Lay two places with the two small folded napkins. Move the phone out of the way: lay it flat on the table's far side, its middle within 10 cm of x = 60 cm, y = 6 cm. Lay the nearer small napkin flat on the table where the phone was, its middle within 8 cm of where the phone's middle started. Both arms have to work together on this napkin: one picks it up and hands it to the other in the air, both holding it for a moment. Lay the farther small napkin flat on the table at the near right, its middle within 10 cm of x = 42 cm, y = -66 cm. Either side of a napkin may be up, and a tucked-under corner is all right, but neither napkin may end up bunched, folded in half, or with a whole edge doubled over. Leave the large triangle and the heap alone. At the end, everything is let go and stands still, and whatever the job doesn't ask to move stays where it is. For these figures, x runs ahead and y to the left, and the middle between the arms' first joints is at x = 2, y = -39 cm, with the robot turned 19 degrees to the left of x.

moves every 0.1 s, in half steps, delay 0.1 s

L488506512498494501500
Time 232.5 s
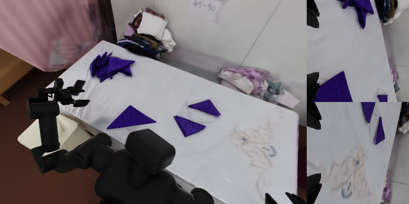C557 R635701262497558581600502503083e567701190 L397699394569556546555500417083e374700296

L475512523498488501500
L455524541497482504500
L444530555495476504500e483476510
L432538567493470503500e483472519
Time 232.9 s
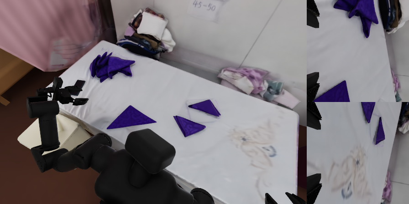C557 R635701262497558581600502503083e567701190 L391702399564558550562499421083e374700297

L424544569489466505500
L419546573489464505500
L421542577492466506500
L421542577494466505500
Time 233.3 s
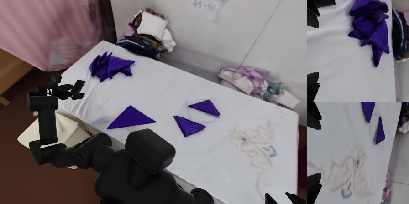C557 R635701262497558581600502503083e567701190 L373711415546564562581498442083e372695305

L421542577493466503500
L423542576491464504500
L423542576491464504500
L434534566493472503500
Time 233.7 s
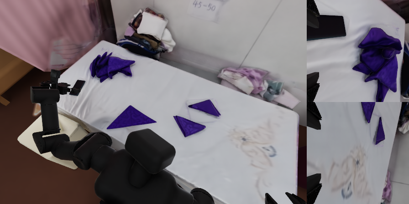C557 R635701262497558581600502503083e567701190 L356721431526569568594499465083e373691317

L445530557495476503500
L462518542496482502500
L478512528498488501500
L490504516
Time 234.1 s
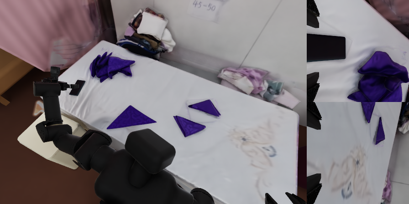C557 R635701262497558581600502503083e567701190 L345727441513572568598500481083e375687327

L498500505
hold
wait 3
L502510508
L503522512
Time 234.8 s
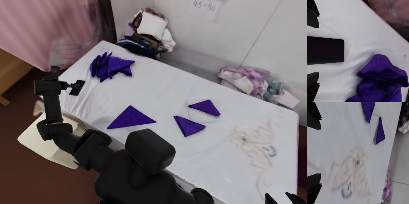C557 R635701262497558581600502503083e567701190 L344727443512572568598500482083e375686329

L507542519
L507554525
L510560522499502498500
L511556519
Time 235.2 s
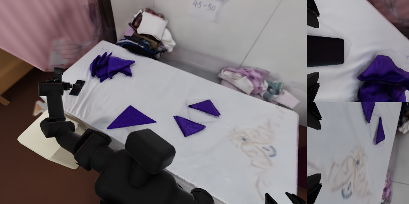C557 R635701262497558581600502503083e567701190 L345734446512572569598501482083e377686332

L507544510
L506534504
L503518501
L502508499
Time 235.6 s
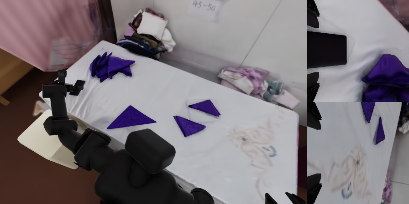C557 R635701262497558581600502503083e567701190 L346742449513572569598500482083e380687334

hold
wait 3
L499506498
L499508498
L499510498
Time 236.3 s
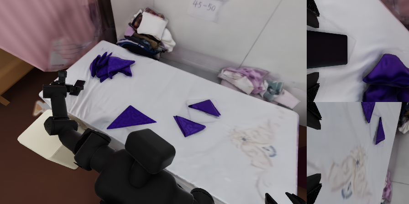C557 R635701262497558581600502503083e567701190 L346743449513572569598500482083e380687335

L497510499
L499510498
L500510500
L500510500
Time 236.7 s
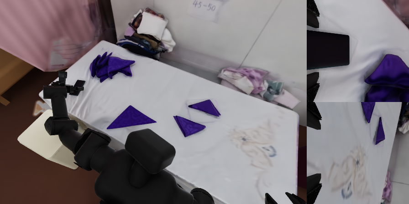C557 R635701262497558581600502503083e567701190 L346745449513572569598500482083e380688335

L500508500
L500508500
L500510500
L501510497
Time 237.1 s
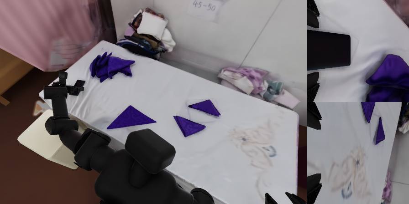C557 R635701262497558581600502503083e567701190 L346746449513572569598500481083e381688335

L501510497
L501512497
L501514497
L500500500
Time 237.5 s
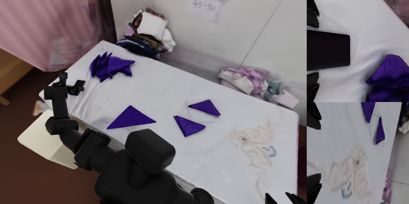C557 R635701262497558581600502503083e567701190 L346746450513571569598500481083e381688335

L500500500500500500500
hold
hold
L501498497500500500460
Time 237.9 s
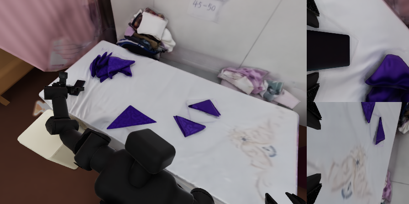C557 R635701262497558581600502503083e567701190 L346746450513571569598500481083e381688335

L501494497500500500460
L499496498500500500460
L498504496498500501460
L499504498498500501460
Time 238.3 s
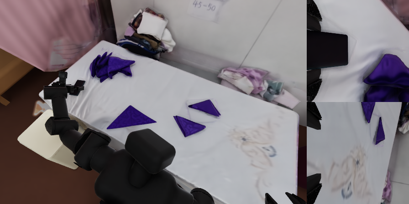C557 R635701262497558581600502503083e567701190 L346745450513570570598500481072e381688335

L499504498498500501460
L498504496
L498504496
L498504496
L499502498
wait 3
L506484495
L513466494
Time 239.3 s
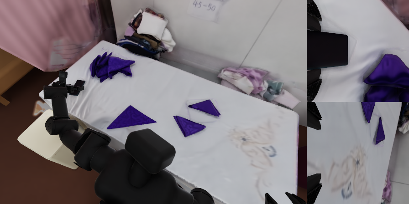C557 R635701262497558581600502503083e567701190 L346745449513571569598500481072e380688335

L533434495
Re494474472 L549406497506504499490
Re491468467 L587416497508514498490
R503504492 L614442493507520497490
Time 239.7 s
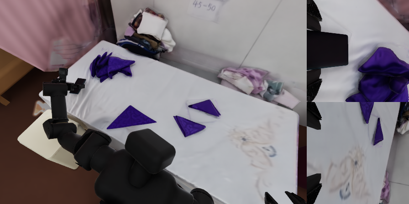C557 R634700264496557582600502503083e567700188 L351736447513572568598500481072e379689331

R489504514497498499479 L631464492507524497490
R474504534496494497479 L632468493508526498490
R455510554494490496482e500476480 L633470493507526497490
R444514568491486495490e505472482 L635472492505526497490
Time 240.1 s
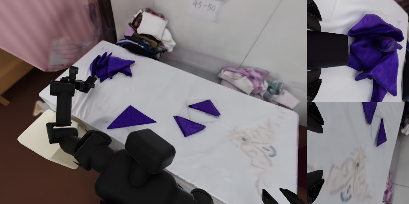C557 R633702265496560580600501504072e567699187 L375728444524570567594500467072e380695326

R429522580487482495500 L635472492505526497490
R419524591485482496500 L636470494507526497490
R413524596485480496500 L635474496507526497490
R413524596487478495500 L638478497505526497490
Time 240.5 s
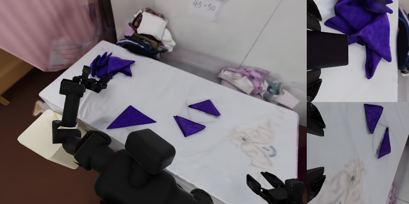C557 R619705283490567573599497515062e572695188 L405725442538568563586499449072e383699327

R412528594487480495500 L637482500504524498490
R409530593485480496500 L639482503506524499490
R407530594483478497500 L639486505504522500490
R410530591483478497500 L641492504502522499490
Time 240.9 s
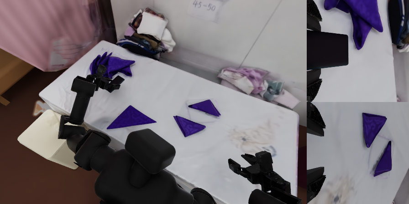C557 R603709303485574565596495528062e585691198 L432724441547567557577500436072e389700333

R411532588484480494500 L641494509502522499490
R411532588484480494500 L638498512502522499490
R411532588482478495500 L637502515502522499490
R415534586482480495500e553436632 L636504518501520502490
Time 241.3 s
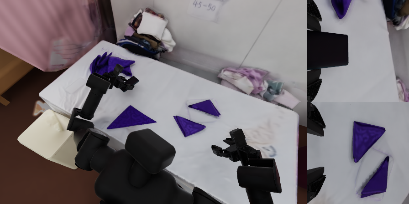C557 R586712323480581556591494542062e600685221 L459726442555568548567499426072e399700342

R419534587482482495500 L635506520501518502490
R421534586480482496500 L635506520501518502490
R416536586480482496500e500444646 L634508521501518502490
R419536582481482493500 L635508520501520502490
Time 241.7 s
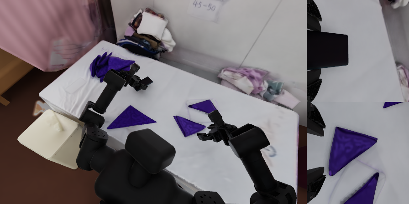C557 R570716343477587544584494555062e606674250 L485731446558571540557500418072e414698352

R423536580482484495500 L630512518500518500490
R418538576481484498500 L623516517500516500490
R430538562482488500500 L588530514500510500490
R440534550485490501500 L557542509
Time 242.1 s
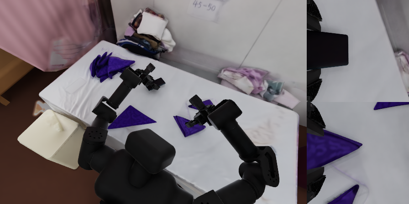C557 R555720362477592532576496565062e599665277 L509738449561572533548500412072e430694358

R456530534489492501500e467462553 L527538505
R463528524489494501500e473464537 L514526502
R483524510492500502500 L509506505
R487522495495502504500 L505500502
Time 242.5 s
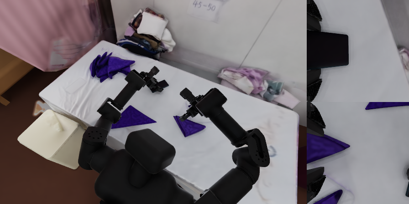C557 R547722371478594526571497570062e592657288 L514745450561572532547500412072e436695358

R490522487496502506500
R489522485496502506500
R487520486496502506500
R487520486496502506500
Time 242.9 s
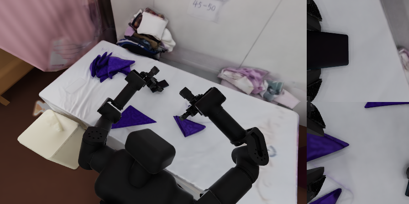C557 R547722371478594526571497570062e591657289 L514745450561572533547500412072e437695358

R493514490
R495508494
R496504497
hold
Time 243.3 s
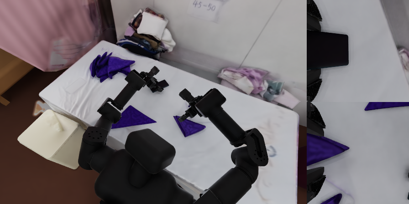C557 R546724370477594525572499570062e591658289 L514745450561572533547500412072e437695358

hold
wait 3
L502498499499500498514
L502498499499500498512
L502498499499500498510
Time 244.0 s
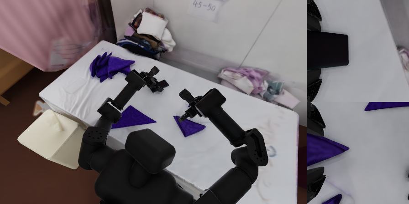C557 R546724370477594525572499569062e591658289 L514745450561572533547500412074e437695358

Re503474496 L504494500500500500506
R494512505e499476503 L503474501
R494522516 L503456501
R471544518 L494432487502510499500
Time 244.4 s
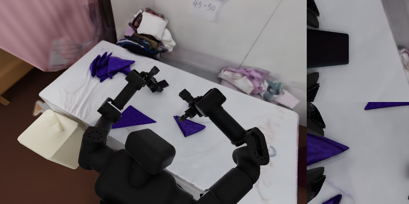C557 R546726370477594525572499569062e591657289 L514743449561573532547499412083e436694359

R459558521 L483416473502518499500
R463566520 L474414468504522498500
R468564517e476518520 L475422461502524499500
R482550508e487508510 L477446469501518502500
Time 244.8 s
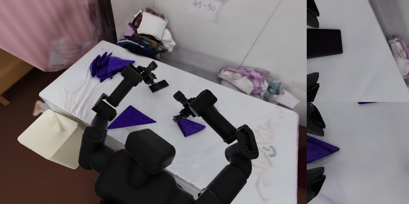C557 R539737375477594525572499569062e586662294 L511728443566572523535499406083e429690360

R496536502 L484460481503512501500
R500518500 L493482490503506501500
R496508497 L497494499
hold
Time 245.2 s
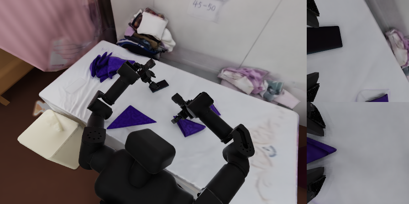C557 R538743376477594525572499569062e585664295 L509721439567572519528500404083e424688361

hold
hold
hold
hold
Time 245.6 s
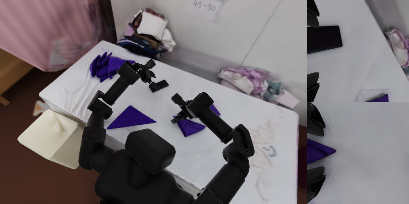C557 R537743375477594525572500570062e585664295 L509721439567572519528500404083e424688361

hold
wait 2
R501504502
R501506502
R498508501
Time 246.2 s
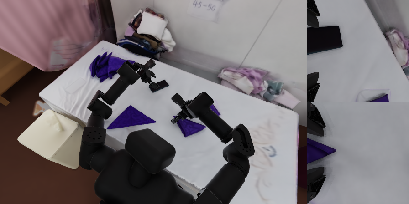C557 R538743376477594525572500569062e585664295 L509721439567572519528500404083e424688361

R496508500
R495508498
R497508499
R497508499e499492503
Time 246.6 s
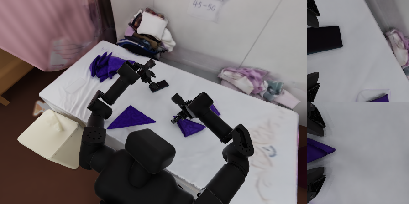C557 R538744376477594525572499569062e585664295 L509721439567572519528500404083e424688361

R496510497e499490503
R502508499
R502506499
R500500500
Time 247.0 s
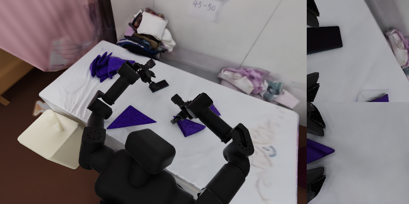C557 R537745376476594525572500569062e585663295 L509721439567572519528500404083e424688361

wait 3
R499492498
R499480498
R498484501500500500460
R496492502501500502460
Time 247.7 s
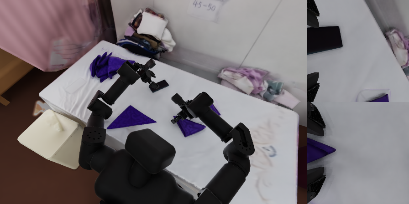C557 R538744376477594525572499569059e585662295 L509721439567572519528500404083e424688361

R497500499500500500460
R497500499500498500462
R497500499500498500474
R497500499500500500474
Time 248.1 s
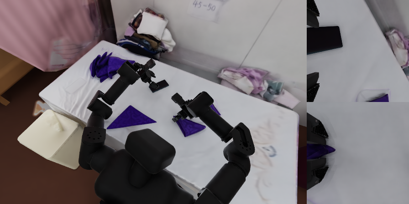C557 R538743376477594525572500569027e585661295 L509721439567572519528500404083e424688361

R497500499500500500474
hold
hold
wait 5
R502488499505500506490 L504492489504508500468
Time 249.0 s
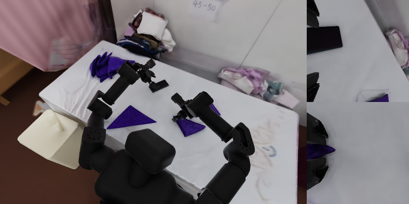C557 R537743376477594525572499569027e585661295 L509721439567572519528500404083e424688361

R502474499511500510490 L506484480509518500468
R505452497520502519490 L509474463515530504471
R502436495527502529482 L511468453520538506483
R511422490535502532486 L516458444527548505500
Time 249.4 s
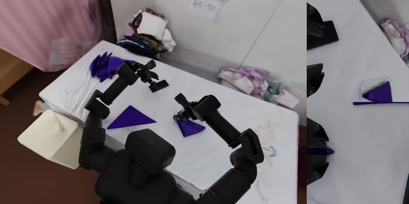C557 R537738376469590532572500569014e591662289 L510718435569571515515506401054e421687361

R512416483538500535486 L516452440529552506500
R519416474539500537486 L514450436531554505500
R525420468538500538490e536536366 L516450435531554505500
R530428461537500536490e522536368 L517452437531554505500
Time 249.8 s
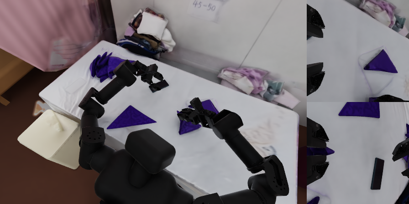C557 R541718372447564556573500568014e605667261 L514706420569572502473529408050e414683361

R533432458537500536490 L519450438531554505500
R541440452537500536490 L518448439529554506500
R547446449537502536490 L518446439530554503500
R543440455526492527490 L521446437530554503500
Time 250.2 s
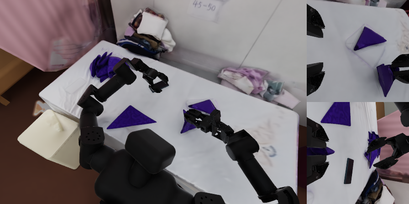C557 R548703364434529569572500569014e608671238 L517696407565576491438545435050e414679362

R537430465517480518490 L521448437529554504500
R531420486511478510490 L523446436530554503500
R524428495504478503490 L521446437530554503500e531456519
R514440502502482499490 L523446436530554503500e535448519
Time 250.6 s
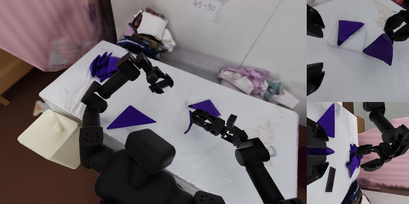C557 R553690356421514560561501580014e608670232 L521686393557581484418552476050e421675365

R512456503504490498490e500506520 L521444437530554503500
R508478503e499508507 L539446427529556504500
R508492503 L554446422526556503500
R505500502 L576458418518548500500e587446506
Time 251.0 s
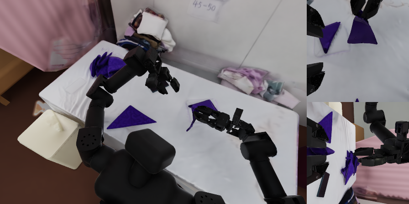C557 R554682356417513554554500584014e608670235 L526675379546587481416550521050e432666368

R504502503 L591470422511536499500e590444498
R503502501 L587484435505526502500
L580488445500520500500
L557492462500512500500
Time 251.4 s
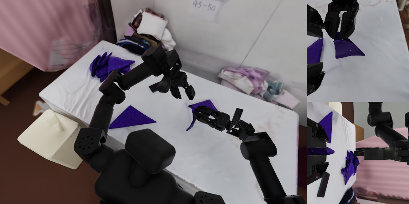C557 R554682356417513554555500584014e608670235 L543670365541588476424547545050e449657368

L538496473500508500500e526466494
L518498487e505470497
L504500498
hold
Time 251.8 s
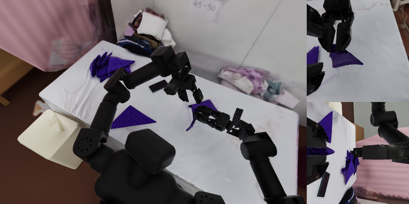C557 R555682356417513554555500584014e608670235 L550669360539588475426547549050e455653367

hold
hold
hold
hold
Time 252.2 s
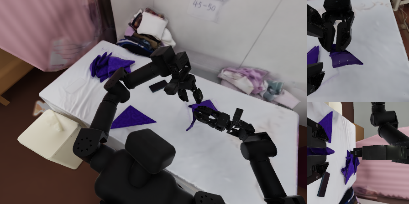C557 R555682356417513554555500584014e608670235 L550669360540588474426547548050e455653367

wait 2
L507514497
L514530491
L520548486
L525556482e498498501
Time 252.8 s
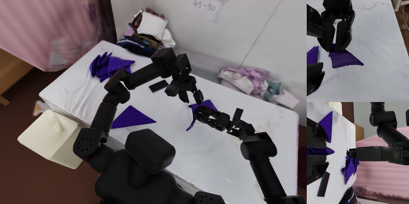C557 R555682356417513554555500584014e608670235 L552673359540588474426548548050e455654367

L521548484e496488502
L510538493
L505518496501500502460
L501506497501500502460
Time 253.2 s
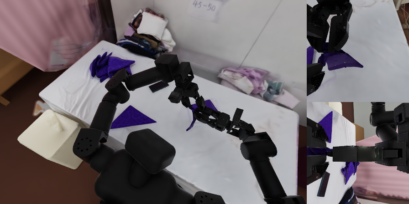C557 R555682356417513554555500584014e608670235 L556681357540588474426548548046e455654367

L501502497500500500460
L501502497500500500477
L501502497500500500482
L502500495500500500482
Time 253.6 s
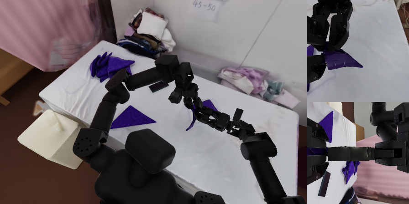C557 R555683356417514554555500584014e608670235 L556681357540588475426547548020e455654367

L500500496500502500482
L501500497
hold
L502500495
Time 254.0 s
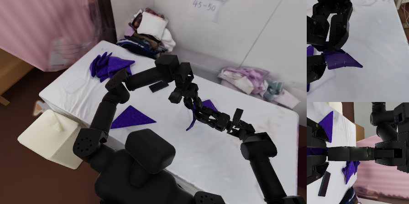C557 R555683356417514555555500584014e608670235 L556681357540588474426547548020e455654367

L501500497
L501500497
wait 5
L501500497500500500516
L501500497500500500516
L496500495500500500513
L489500496500500500506e480484505
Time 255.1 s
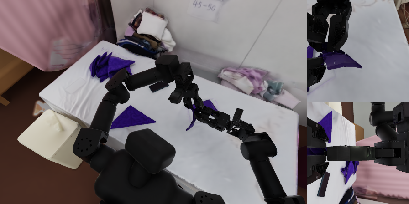C557 R555682356417513554555500584014e608670235 L556681356540588474426547548031e455654367

L489500501e482482504
L493500508
L497500504
hold
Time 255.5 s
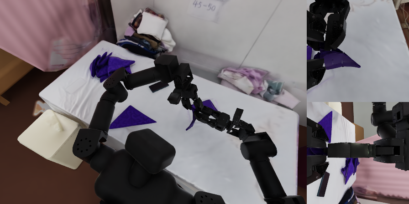C557 R555682356417513554555500584014e608670235 L554682356539588474426547548034e453652367

hold
L499498503
hold
hold
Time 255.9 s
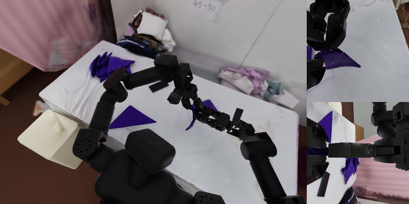C557 R555682356417513554555500584014e608670235 L554682356539588474426547548034e453652367

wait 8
L499502503500500500466
L497504504500500500466
L499504503500500500476
L497504504500500500483
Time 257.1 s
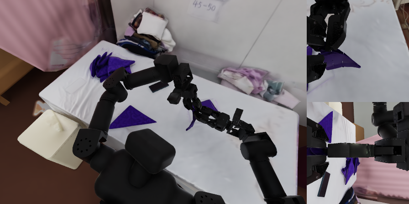C557 R555682356417513554555500584014e608670235 L554681356540588474426548548019e453652367

L497504504501500502483
L497504504501500502483
L497504504
L499504503
L499504503
L499504503
L499502503
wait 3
L499500503
L497496504
L497494504
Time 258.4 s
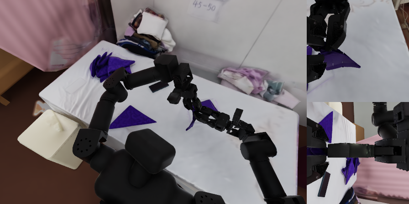C557 R555683356417513554555500584014e608670235 L554681356540588474426548548018e453652367

L497492504
L497494504e494484501
L499496503e494486501
L500496504
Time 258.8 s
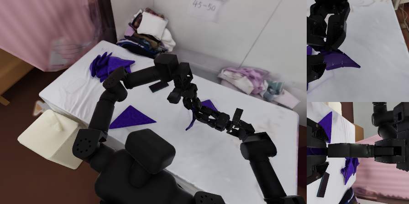C557 R554682356417513554555500584014e608670235 L554681356539588474426547548018e453651367

R503502501 L500498504
R503504501 L499498503
R503504501
R503504501
R503504501
R503504501497500499509 L501500502
R503504501 L503502501
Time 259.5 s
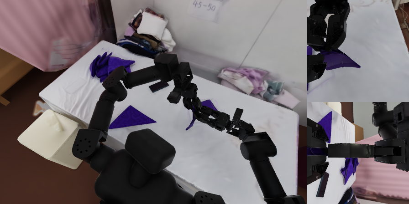C557 R554682356417513554555500584014e608670235 L554681356539588474426547548018e453650367

R503504501500500500514
hold
L502498499500500500487
R496504497498500501494 L503496496499500498490
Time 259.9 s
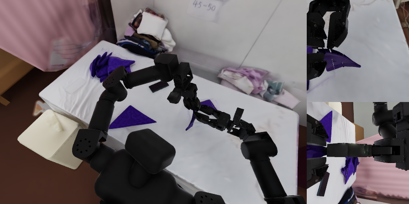C557 R555682357417513554555500584025e608670236 L554681357539589475426546548011e453650367

R496502497500500500492 L503496496499500498490
R497502499500500500493 L500498496499500498490
L501498497
hold
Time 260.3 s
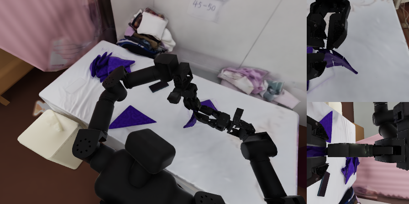C557 R555682356417513554555500584019e608670235 L554681356539588474426547548011e452650367

hold
hold
R500500500500500500506
R500500500500500500506
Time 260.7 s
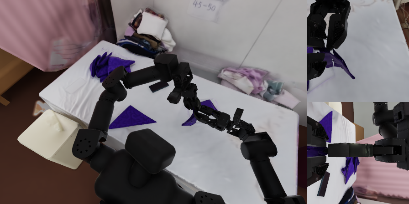C557 R555682356417513554555500584019e608670235 L554681356540588474426547548011e452650367

R500500500500500500505
hold
hold
hold
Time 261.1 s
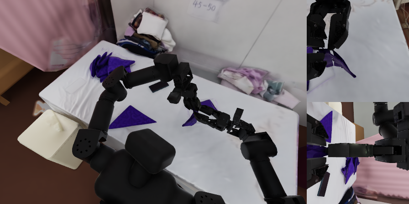C557 R555682356417513554555500584024e608670235 L554681356540588474426547548011e452650367

hold
R500500500500500500510
R500500500500500500510
R500500500500500500508
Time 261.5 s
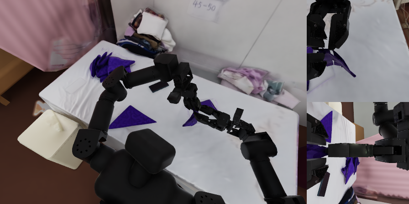C557 R555682356417513554555500584026e608670235 L554681356540588474426547548011e452650367

hold
hold
hold
hold
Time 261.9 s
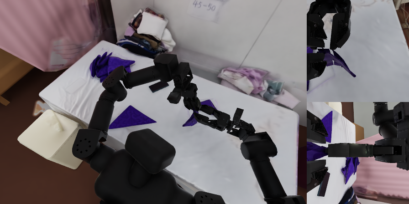C557 R555682356417513554555500584033e608670235 L554681356540588474426547548011e452650367

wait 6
R500500500500500500528
R500500500500500500528
R500500500500500500522
R500500500500500500509
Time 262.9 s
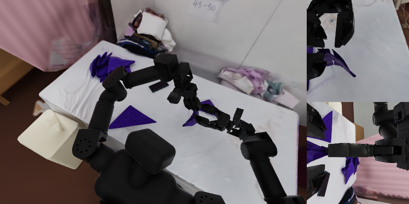C557 R555682356417513554555500584053e608670235 L554681356540588474426547548011e452650367

hold
hold
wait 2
R514492491 L485496509
R525486482 L470492521
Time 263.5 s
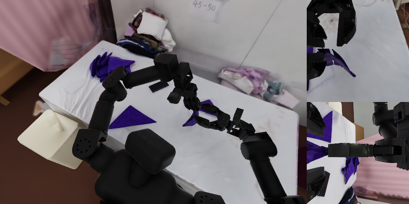C557 R555682356417513554555500584061e608669235 L554681356540588474426547548011e451650368

R553482477497500495500 L444486540
R573484477494502492500 L424484551501496497490
R591516506486508480500 L412488566501478488490
R595552528478512468500 L405494571502464481490
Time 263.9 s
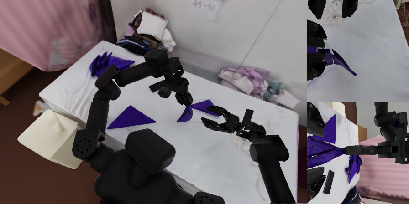C557 R566681352418520554555501584061e608666233 L542678365543587476426549545011e440651368

R591562539476512467500 L406504573504454476490
R589562540476512467500 L412508568503450474490
R589564540474512468500e497508565 L412512566503450474490e351538446
R591564539473512466500e494508571 L412512568505450473490e362532432
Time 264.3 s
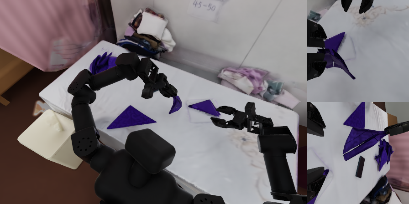C557 R585696359431550553561501579061e609665242 L524678380563578496425562521011e408655364

R588560541476512467500 L412512566503450474490
R588562541476510467500 L411514564503450474490
R589564538474510468500 L407514566503448474490
R588566536474512468500 L404516563502448477490
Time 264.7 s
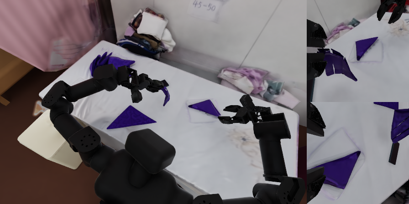C557 R603711367451575545567499575061e606665257 L507679394575562524437578497011e382657348

R578556530478512473500 L396518562503448479490
R565548525481510478500 L393518559501448479490
R550532516486508484500 L387518555500448482491
R535520512490504489500 L386516554501448484491
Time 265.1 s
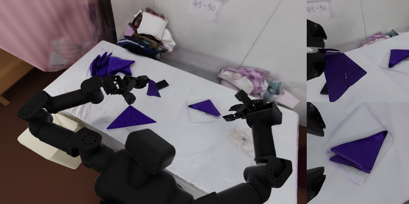C557 R617722373469588535571497570061e602664272 L486680408569547554457588479011e368651330

R520508506497502493500 L383516548502450486491e479456441
R505500502e497508504 L382514544501454488491e485456450
Re498508501 L380514541501456493491
L378510537501458493491
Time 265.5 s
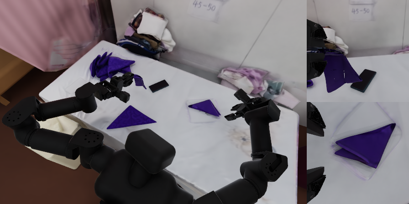C557 R621724374474591533572495570061e600664276 L462681419550539577476592469011e364644318

L378510531500460496491
L375506530499460498491
L378504526499462498491
L378502526500464500491
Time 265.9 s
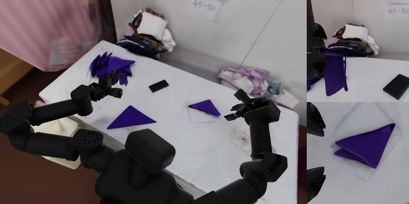C557 R621724374474590533572495570061e600664276 L437683426527537589489593464011e362641311

L373502526500464500491e499484485
L373502526500462500491e500486491
L372504529498464501491
L376504532500466500491
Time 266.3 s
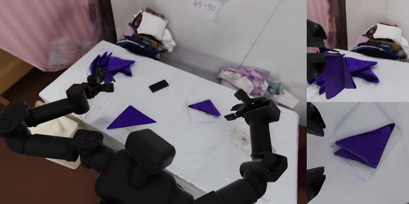C557 R621724374474590534572495570061e600664276 L411683431502537593499593463011e362640309

L375504534500466500491
L380508536499468498491
L383510542499470498491
L382512544500470500491
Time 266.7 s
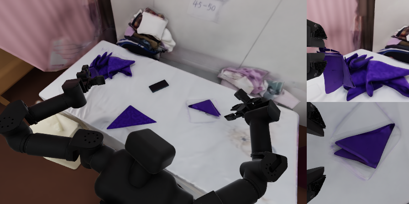C557 R621724374474590534572495570061e600664276 L385684439481537591508593464011e362641311

L383514546498472501491
L384516550498474501491e512506539
L386516554500478500491
L389516556500480500491
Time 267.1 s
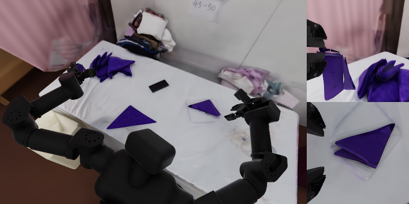C557 R621724374474590534572495570061e600664276 L361686449463537585514593466011e364644319

L388518559499480498491
L392518562499480498491
L391516560500480500491
L394518561500482500491
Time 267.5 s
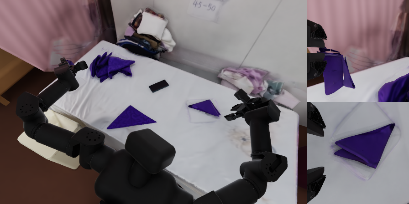C557 R621724374474590534572495570061e600664276 L339689461452537579519593468011e369650330

L406516553500484500491
L417516545500484500491
L442510532501488497491
L461506520501492497491
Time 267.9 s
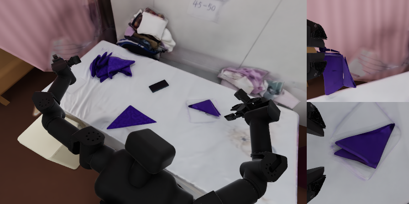C557 R621724374474590534572495570061e600664276 L321692471444537574521593470011e377660342

L481500511
L495502503
hold
hold
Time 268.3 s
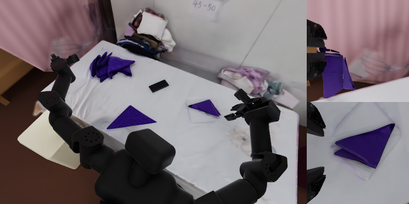C557 R621724374474590534572495570061e600664276 L317692473442537572523593471010e382662348

hold
hold
hold
hold
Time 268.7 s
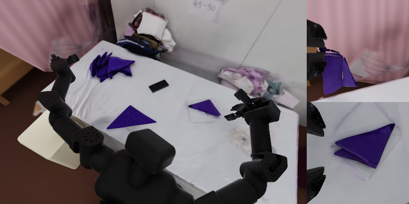C557 R621724374474590534572495570061e600664276 L317692473442537572523593471010e382662348

hold
hold
hold
hold
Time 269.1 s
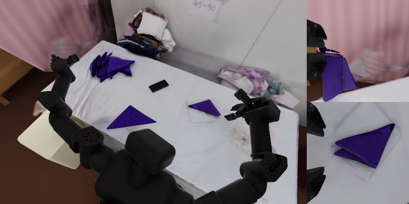C557 R621724374474590534572495570061e600664276 L317692473442537572523593471010e382662348

hold
hold
hold
hold
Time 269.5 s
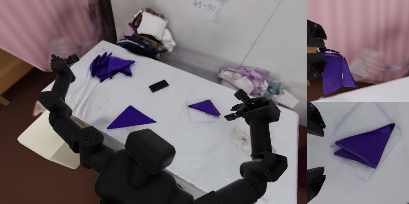C557 R620724374474590534572495570061e600664276 L317692473442537572523593471010e382662348

hold
hold
hold
hold
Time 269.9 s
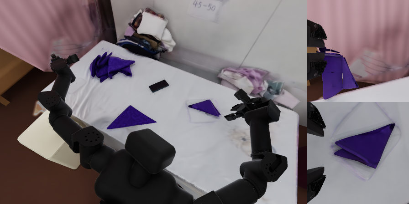C557 R620724374474590534572495570061e600664276 L317692473442537572523593471010e382662348

hold
hold
hold
hold
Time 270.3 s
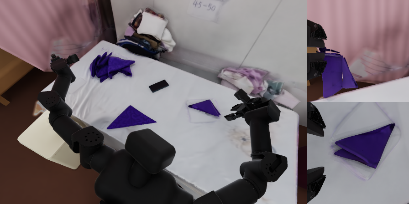C557 R620724374474590534572495570061e600664276 L317692473442537572523593471010e382662348

hold
hold
hold
hold
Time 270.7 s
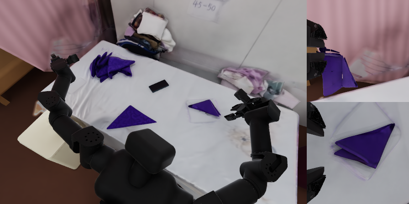C557 R620724374474590534572495570061e600664276 L317692473442537572523593471010e382662348

hold
hold
hold
hold
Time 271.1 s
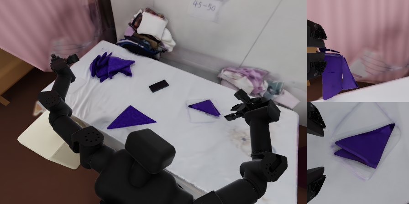C557 R620724374474590534572495570061e600664276 L317692473442537572523593471010e382662347

hold
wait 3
L511508486
L520516473
L534530451
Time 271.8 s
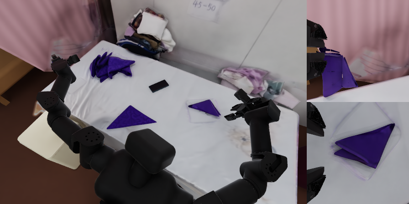C557 R620724374474590534572495570061e600664276 L318693472442537572524593471010e380661345

L544542433
L553556424494502501491
L554560422493502499491
L554560422489502496491
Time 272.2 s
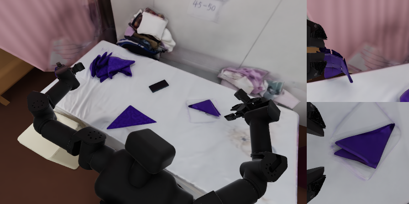C557 R620724374474590534572495570061e600664276 L328702459442538572525592471010e371654335

L551562421487500495491
L550562423488500493491
L551564425486502489491
R494512505 L549562426483500488491e493472481
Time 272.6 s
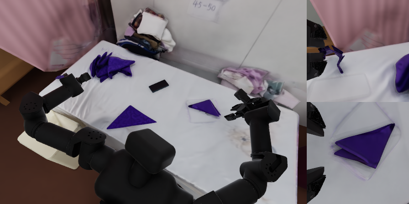C557 R620724374474590534572495570061e599664276 L339715443445547569530588464010e368649328

R487526510499500503500 L549562426484500490491e496474486
R475546518497498504500 L552562427484502490491
R471558523496496502500 L548564424484500490491
R469564519 L543554431488500493491
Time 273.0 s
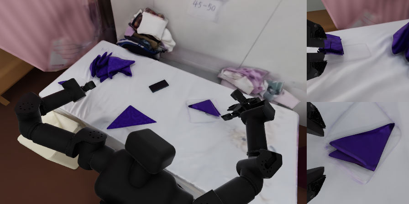C557 R616730377472590532571497571061e597667280 L350728428450559563538581454010e366645325

R478564515498498501500 L540546439490500493491
R490550507 L529532453495500498491
R500538500 L521522464
R505518497 L511514477
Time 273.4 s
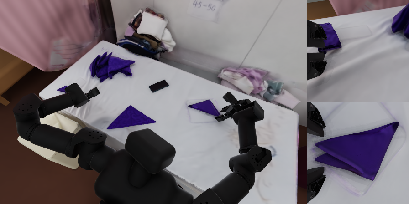C557 R612741380471590531569498572061e593671284 L358735418452563560540577451010e366644323

R504508498 L503510488
L499506494
L499506494
L499506494
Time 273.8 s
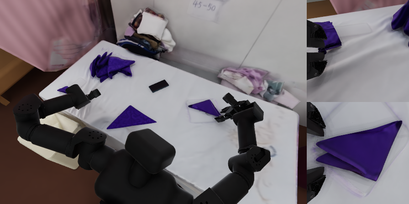C557 R612743379471591531570498572061e593672284 L358736417452564560540577451009e366644323

L499506494
L499504494
L500504496
L500504496
L499502498
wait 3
L502486504
L505470511
L511448524
L514428535
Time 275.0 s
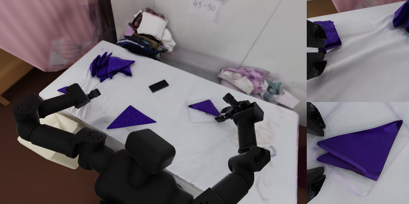C557 R612743379471591531570498572061e593672284 L359734416452566558541575448009e366644323

L513420547506502499492
L513422551506502499492
L513430560507502501492
L515436564505504502492
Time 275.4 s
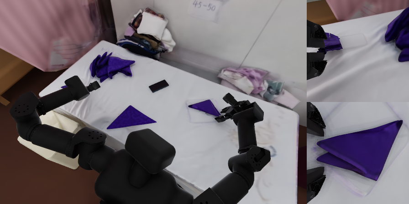C557 R612743379471591531570498572061e593672284 L361722423452566558541575448009e366643324

L514444567
L511444570504502500492
L512448567506504499492e517508532
L511448566507504501492e516510530
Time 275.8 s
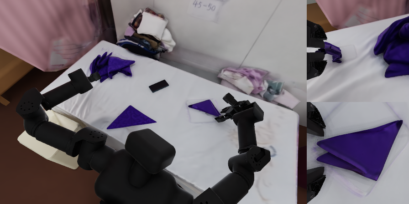C557 R612743379471591531570498572061e593672284 L363713435453566559540575447009e369647331

L507460552
L507470539
L503482521
L501486513
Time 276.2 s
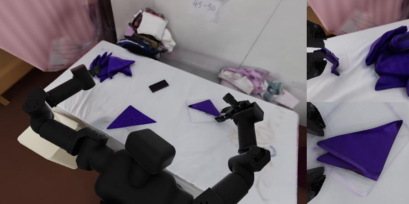C557 R612743379471591531570498572061e593672284 L365707443454565560539576448009e371649335

L499490507
L499488507
L499488507
L499488507
L499490507
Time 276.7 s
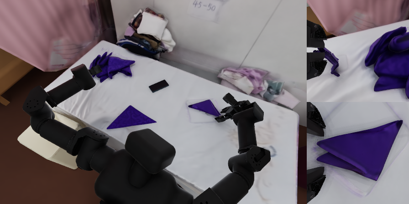C557 R612743379471591531570498572061e593672284 L365707443454565560539576448009e372649335

L500494504
hold
hold
hold
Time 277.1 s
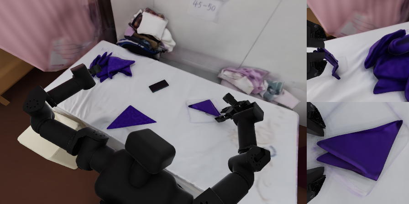C557 R612743379471591531570498572061e593672284 L365705444454564561539577449009e372649335

hold
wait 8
L493506486
L485510472501498502492
L472514454502496504492
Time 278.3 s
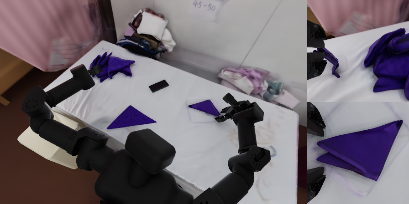C557 R612743379471591531570498572061e593672284 L364707442454564562539577449009e371648334

L470520446504496503492
L472528445
L475534447501496502492
L483544455
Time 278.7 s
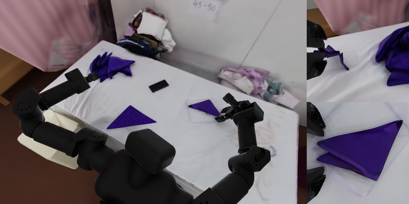C557 R612743379471591531570498572061e593672284 L360711432452562562539579452009e368642327

L488552459498496501492
L492552464
L494552468e500494496
L495550471497498499492e500494500
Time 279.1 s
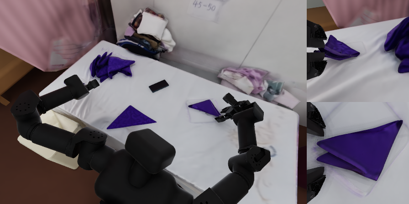C557 R612743379471591531570498572061e593672284 L358721425450561561539579453009e367642325

L495550471
L499548474497498499492
L502550477495500498492
L502542481
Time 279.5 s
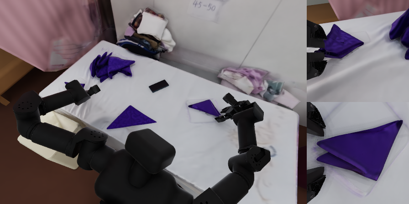C557 R612743379471591531570498572061e593672284 L358731420450563560540578452009e367642325

L500536482497500499492
L499520489
L497510495
L497506495
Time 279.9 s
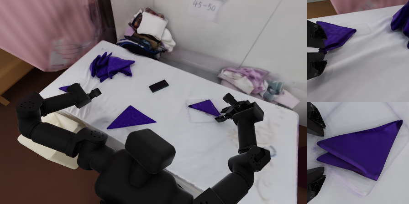C557 R612743379471591531570498572061e593672284 L359736418451563560541577451009e367643325

L497504495
L497504495
L497504495
L498504496
L498502496
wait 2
R499500498 L499502498497500499520
R499502498499500503500 L499502498497500499520
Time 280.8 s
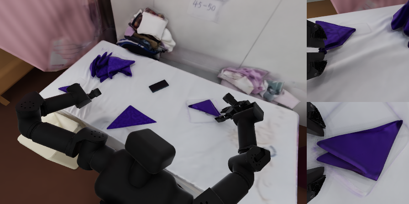C557 R612743379471591531570498572061e593672284 L359736418451564560541577451009e367643325

R499502498499500503460 L507492490500500500516
R499502498498500501460 L517480485503500501507
R497500499500498500460 L527468477
R498500501500500500463 L533460471
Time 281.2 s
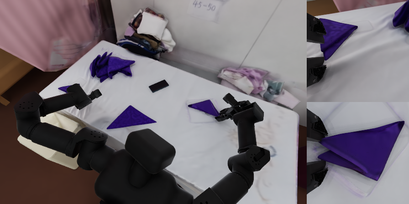C557 R612743379470591530570499572037e592672285 L360736415451565558541576450027e367643324

R500500500500500500470 L528432480
R500500500500500500470 L521410488
R500500500500500500470 L514406498
L513416500
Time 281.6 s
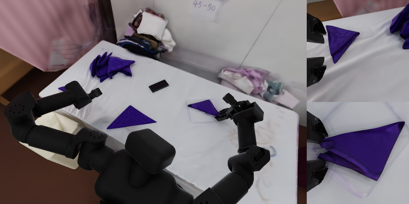C557 R612743379470591530569499572031e592672285 L365723408450565557541576449028e366637319

L510440502e506466484
L506454504e507466488
L503478501
L503490505
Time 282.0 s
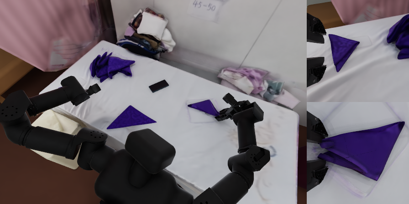C557 R612743379470591530569499572031e592672285 L366713407451565558541576450028e366631316

L502496504
L502494504
L502494504
L503494505
L502496504
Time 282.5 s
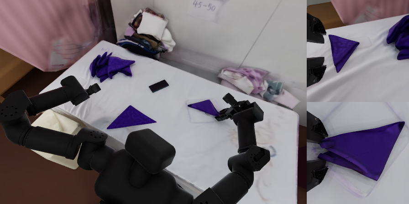C557 R612743379470591530569499572031e592672285 L367712408451565558541576450028e366631316

hold
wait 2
R492484502
R482466504
R466436507
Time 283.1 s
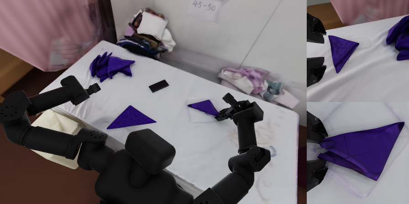C557 R611742379471591530570499572031e593671284 L367712408451564558541576450028e366631316

R454416510
R445396515
R440386517
R438382514
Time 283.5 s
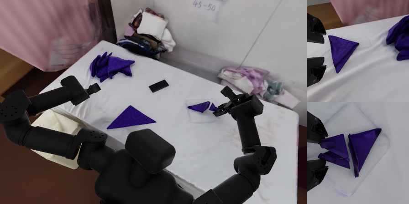C557 R602725381470591529570500571031e596665282 L367712408451564558541576450028e366631316

R437384507e496466511
R433396479503500501490e510478489
R424408456504502503490
R435440422500504500490
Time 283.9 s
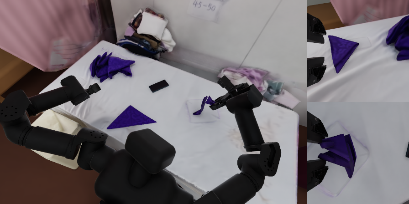C557 R590704378470591530571500570031e598659280 L367712408451564558541576450028e366631316

R441466402502504499490
R449488387502504499490
R451500382500504500490
R454504383500504500490
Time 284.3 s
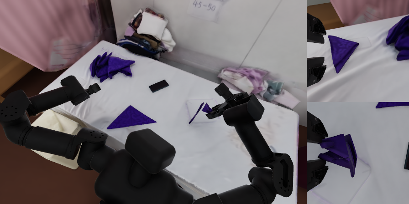C557 R579698357471590532574500567031e604659267 L367712408451564558541576450028e366631316

R455502384502504499490
R468508385501504497490
R486506372503508496490e518452374
R514518365503508496490e510466343
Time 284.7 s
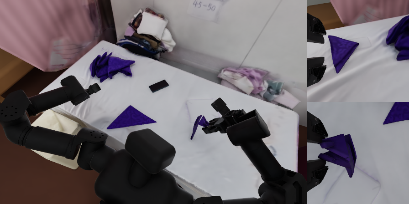C557 R572700337471590531576502565031e608658250 L367712408451564558541576450028e366631316

R538528374e494474328
R554540404
R552548418
R553556420
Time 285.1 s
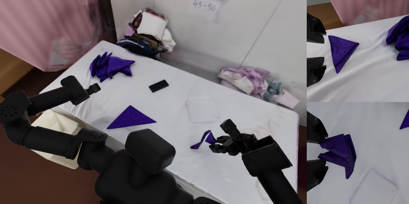C557 R580705315474590534578499563031e606652219 L367712408451564558541576450028e366631316

R552558423
R550562423
R551562425
R555562424
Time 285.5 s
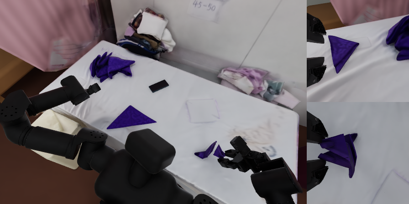C557 R592716300474590534577498563030e597646199 L367712408451564558541576450028e366631316

R555562424e462460461
R555564424e470464474
R557564424
R557562424
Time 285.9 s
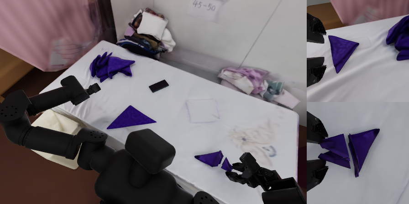C557 R603728285473590534577499564030e590640191 L367712408451564558541576450028e366631316

R557560424
R552554432
R546546439
R536532454
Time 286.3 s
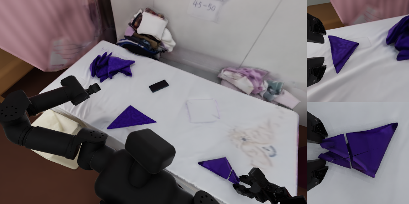C557 R614739272473590534577499563030e588639189 L367712408451564558541576450028e366631316

R526522466e505494506
R512510483e505494506
R506504493
hold
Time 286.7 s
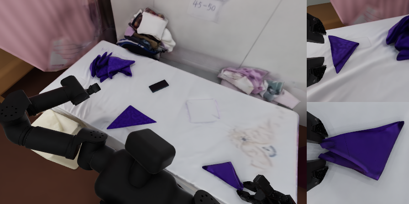C557 R618743266473590533578500563030e588639189 L367712408451564558541576450028e366631316

hold
hold
R500500500500500500532
R500500500500500500532
R500500500500500500529
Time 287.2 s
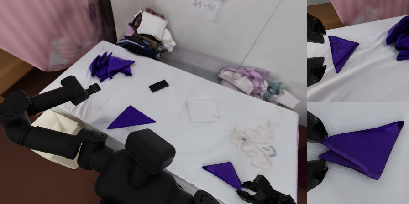C557 R618743266473590533578500563040e588639189 L367712408451564558541576450028e366631316

R500500500500500500514
hold
hold
hold
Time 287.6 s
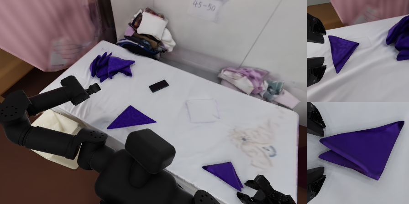C557 R618743266473590533578500563061e588638189 L367712408451564558541576450028e366631316

hold
R505484496
R510468489
R519440480
R523418478
R525412482
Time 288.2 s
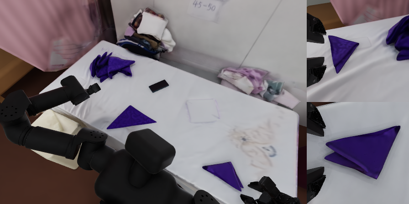C557 R619737263472590532578501563061e586636188 L367712408451564558541576450028e366631316

R521414484
R516436488
R514456493e490482498
R505478497e496486502
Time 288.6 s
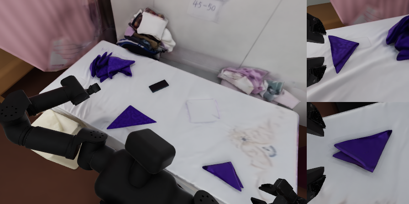C557 R623720260473590533578500563061e581632185 L367712408451564559541576450028e366631316

R503494496
hold
hold
hold
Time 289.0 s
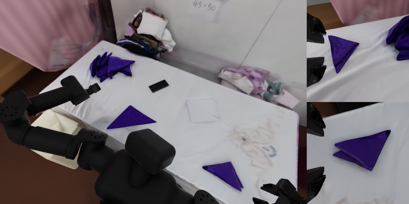C557 R624718260473590533578500563061e580631185 L367712408451564559541576450028e366631316

hold
hold
hold
hold
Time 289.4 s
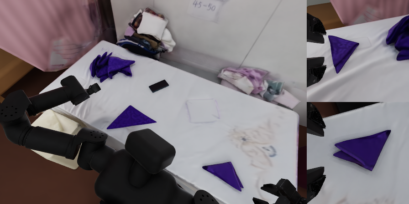C557 R624718259473590533578500563061e580631185 L367712408451564559541576450028e366631316

hold
hold
hold
hold
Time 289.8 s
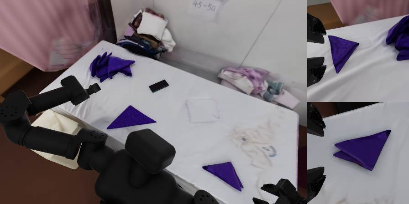C557 R624718259473590533578500563061e580631185 L367712408451564559541576450028e366631316

hold
hold
hold
hold
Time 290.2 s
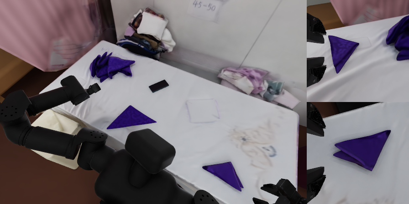C557 R624718259473590533578500563061e580631185 L367712408451564559541576450028e366631316

done
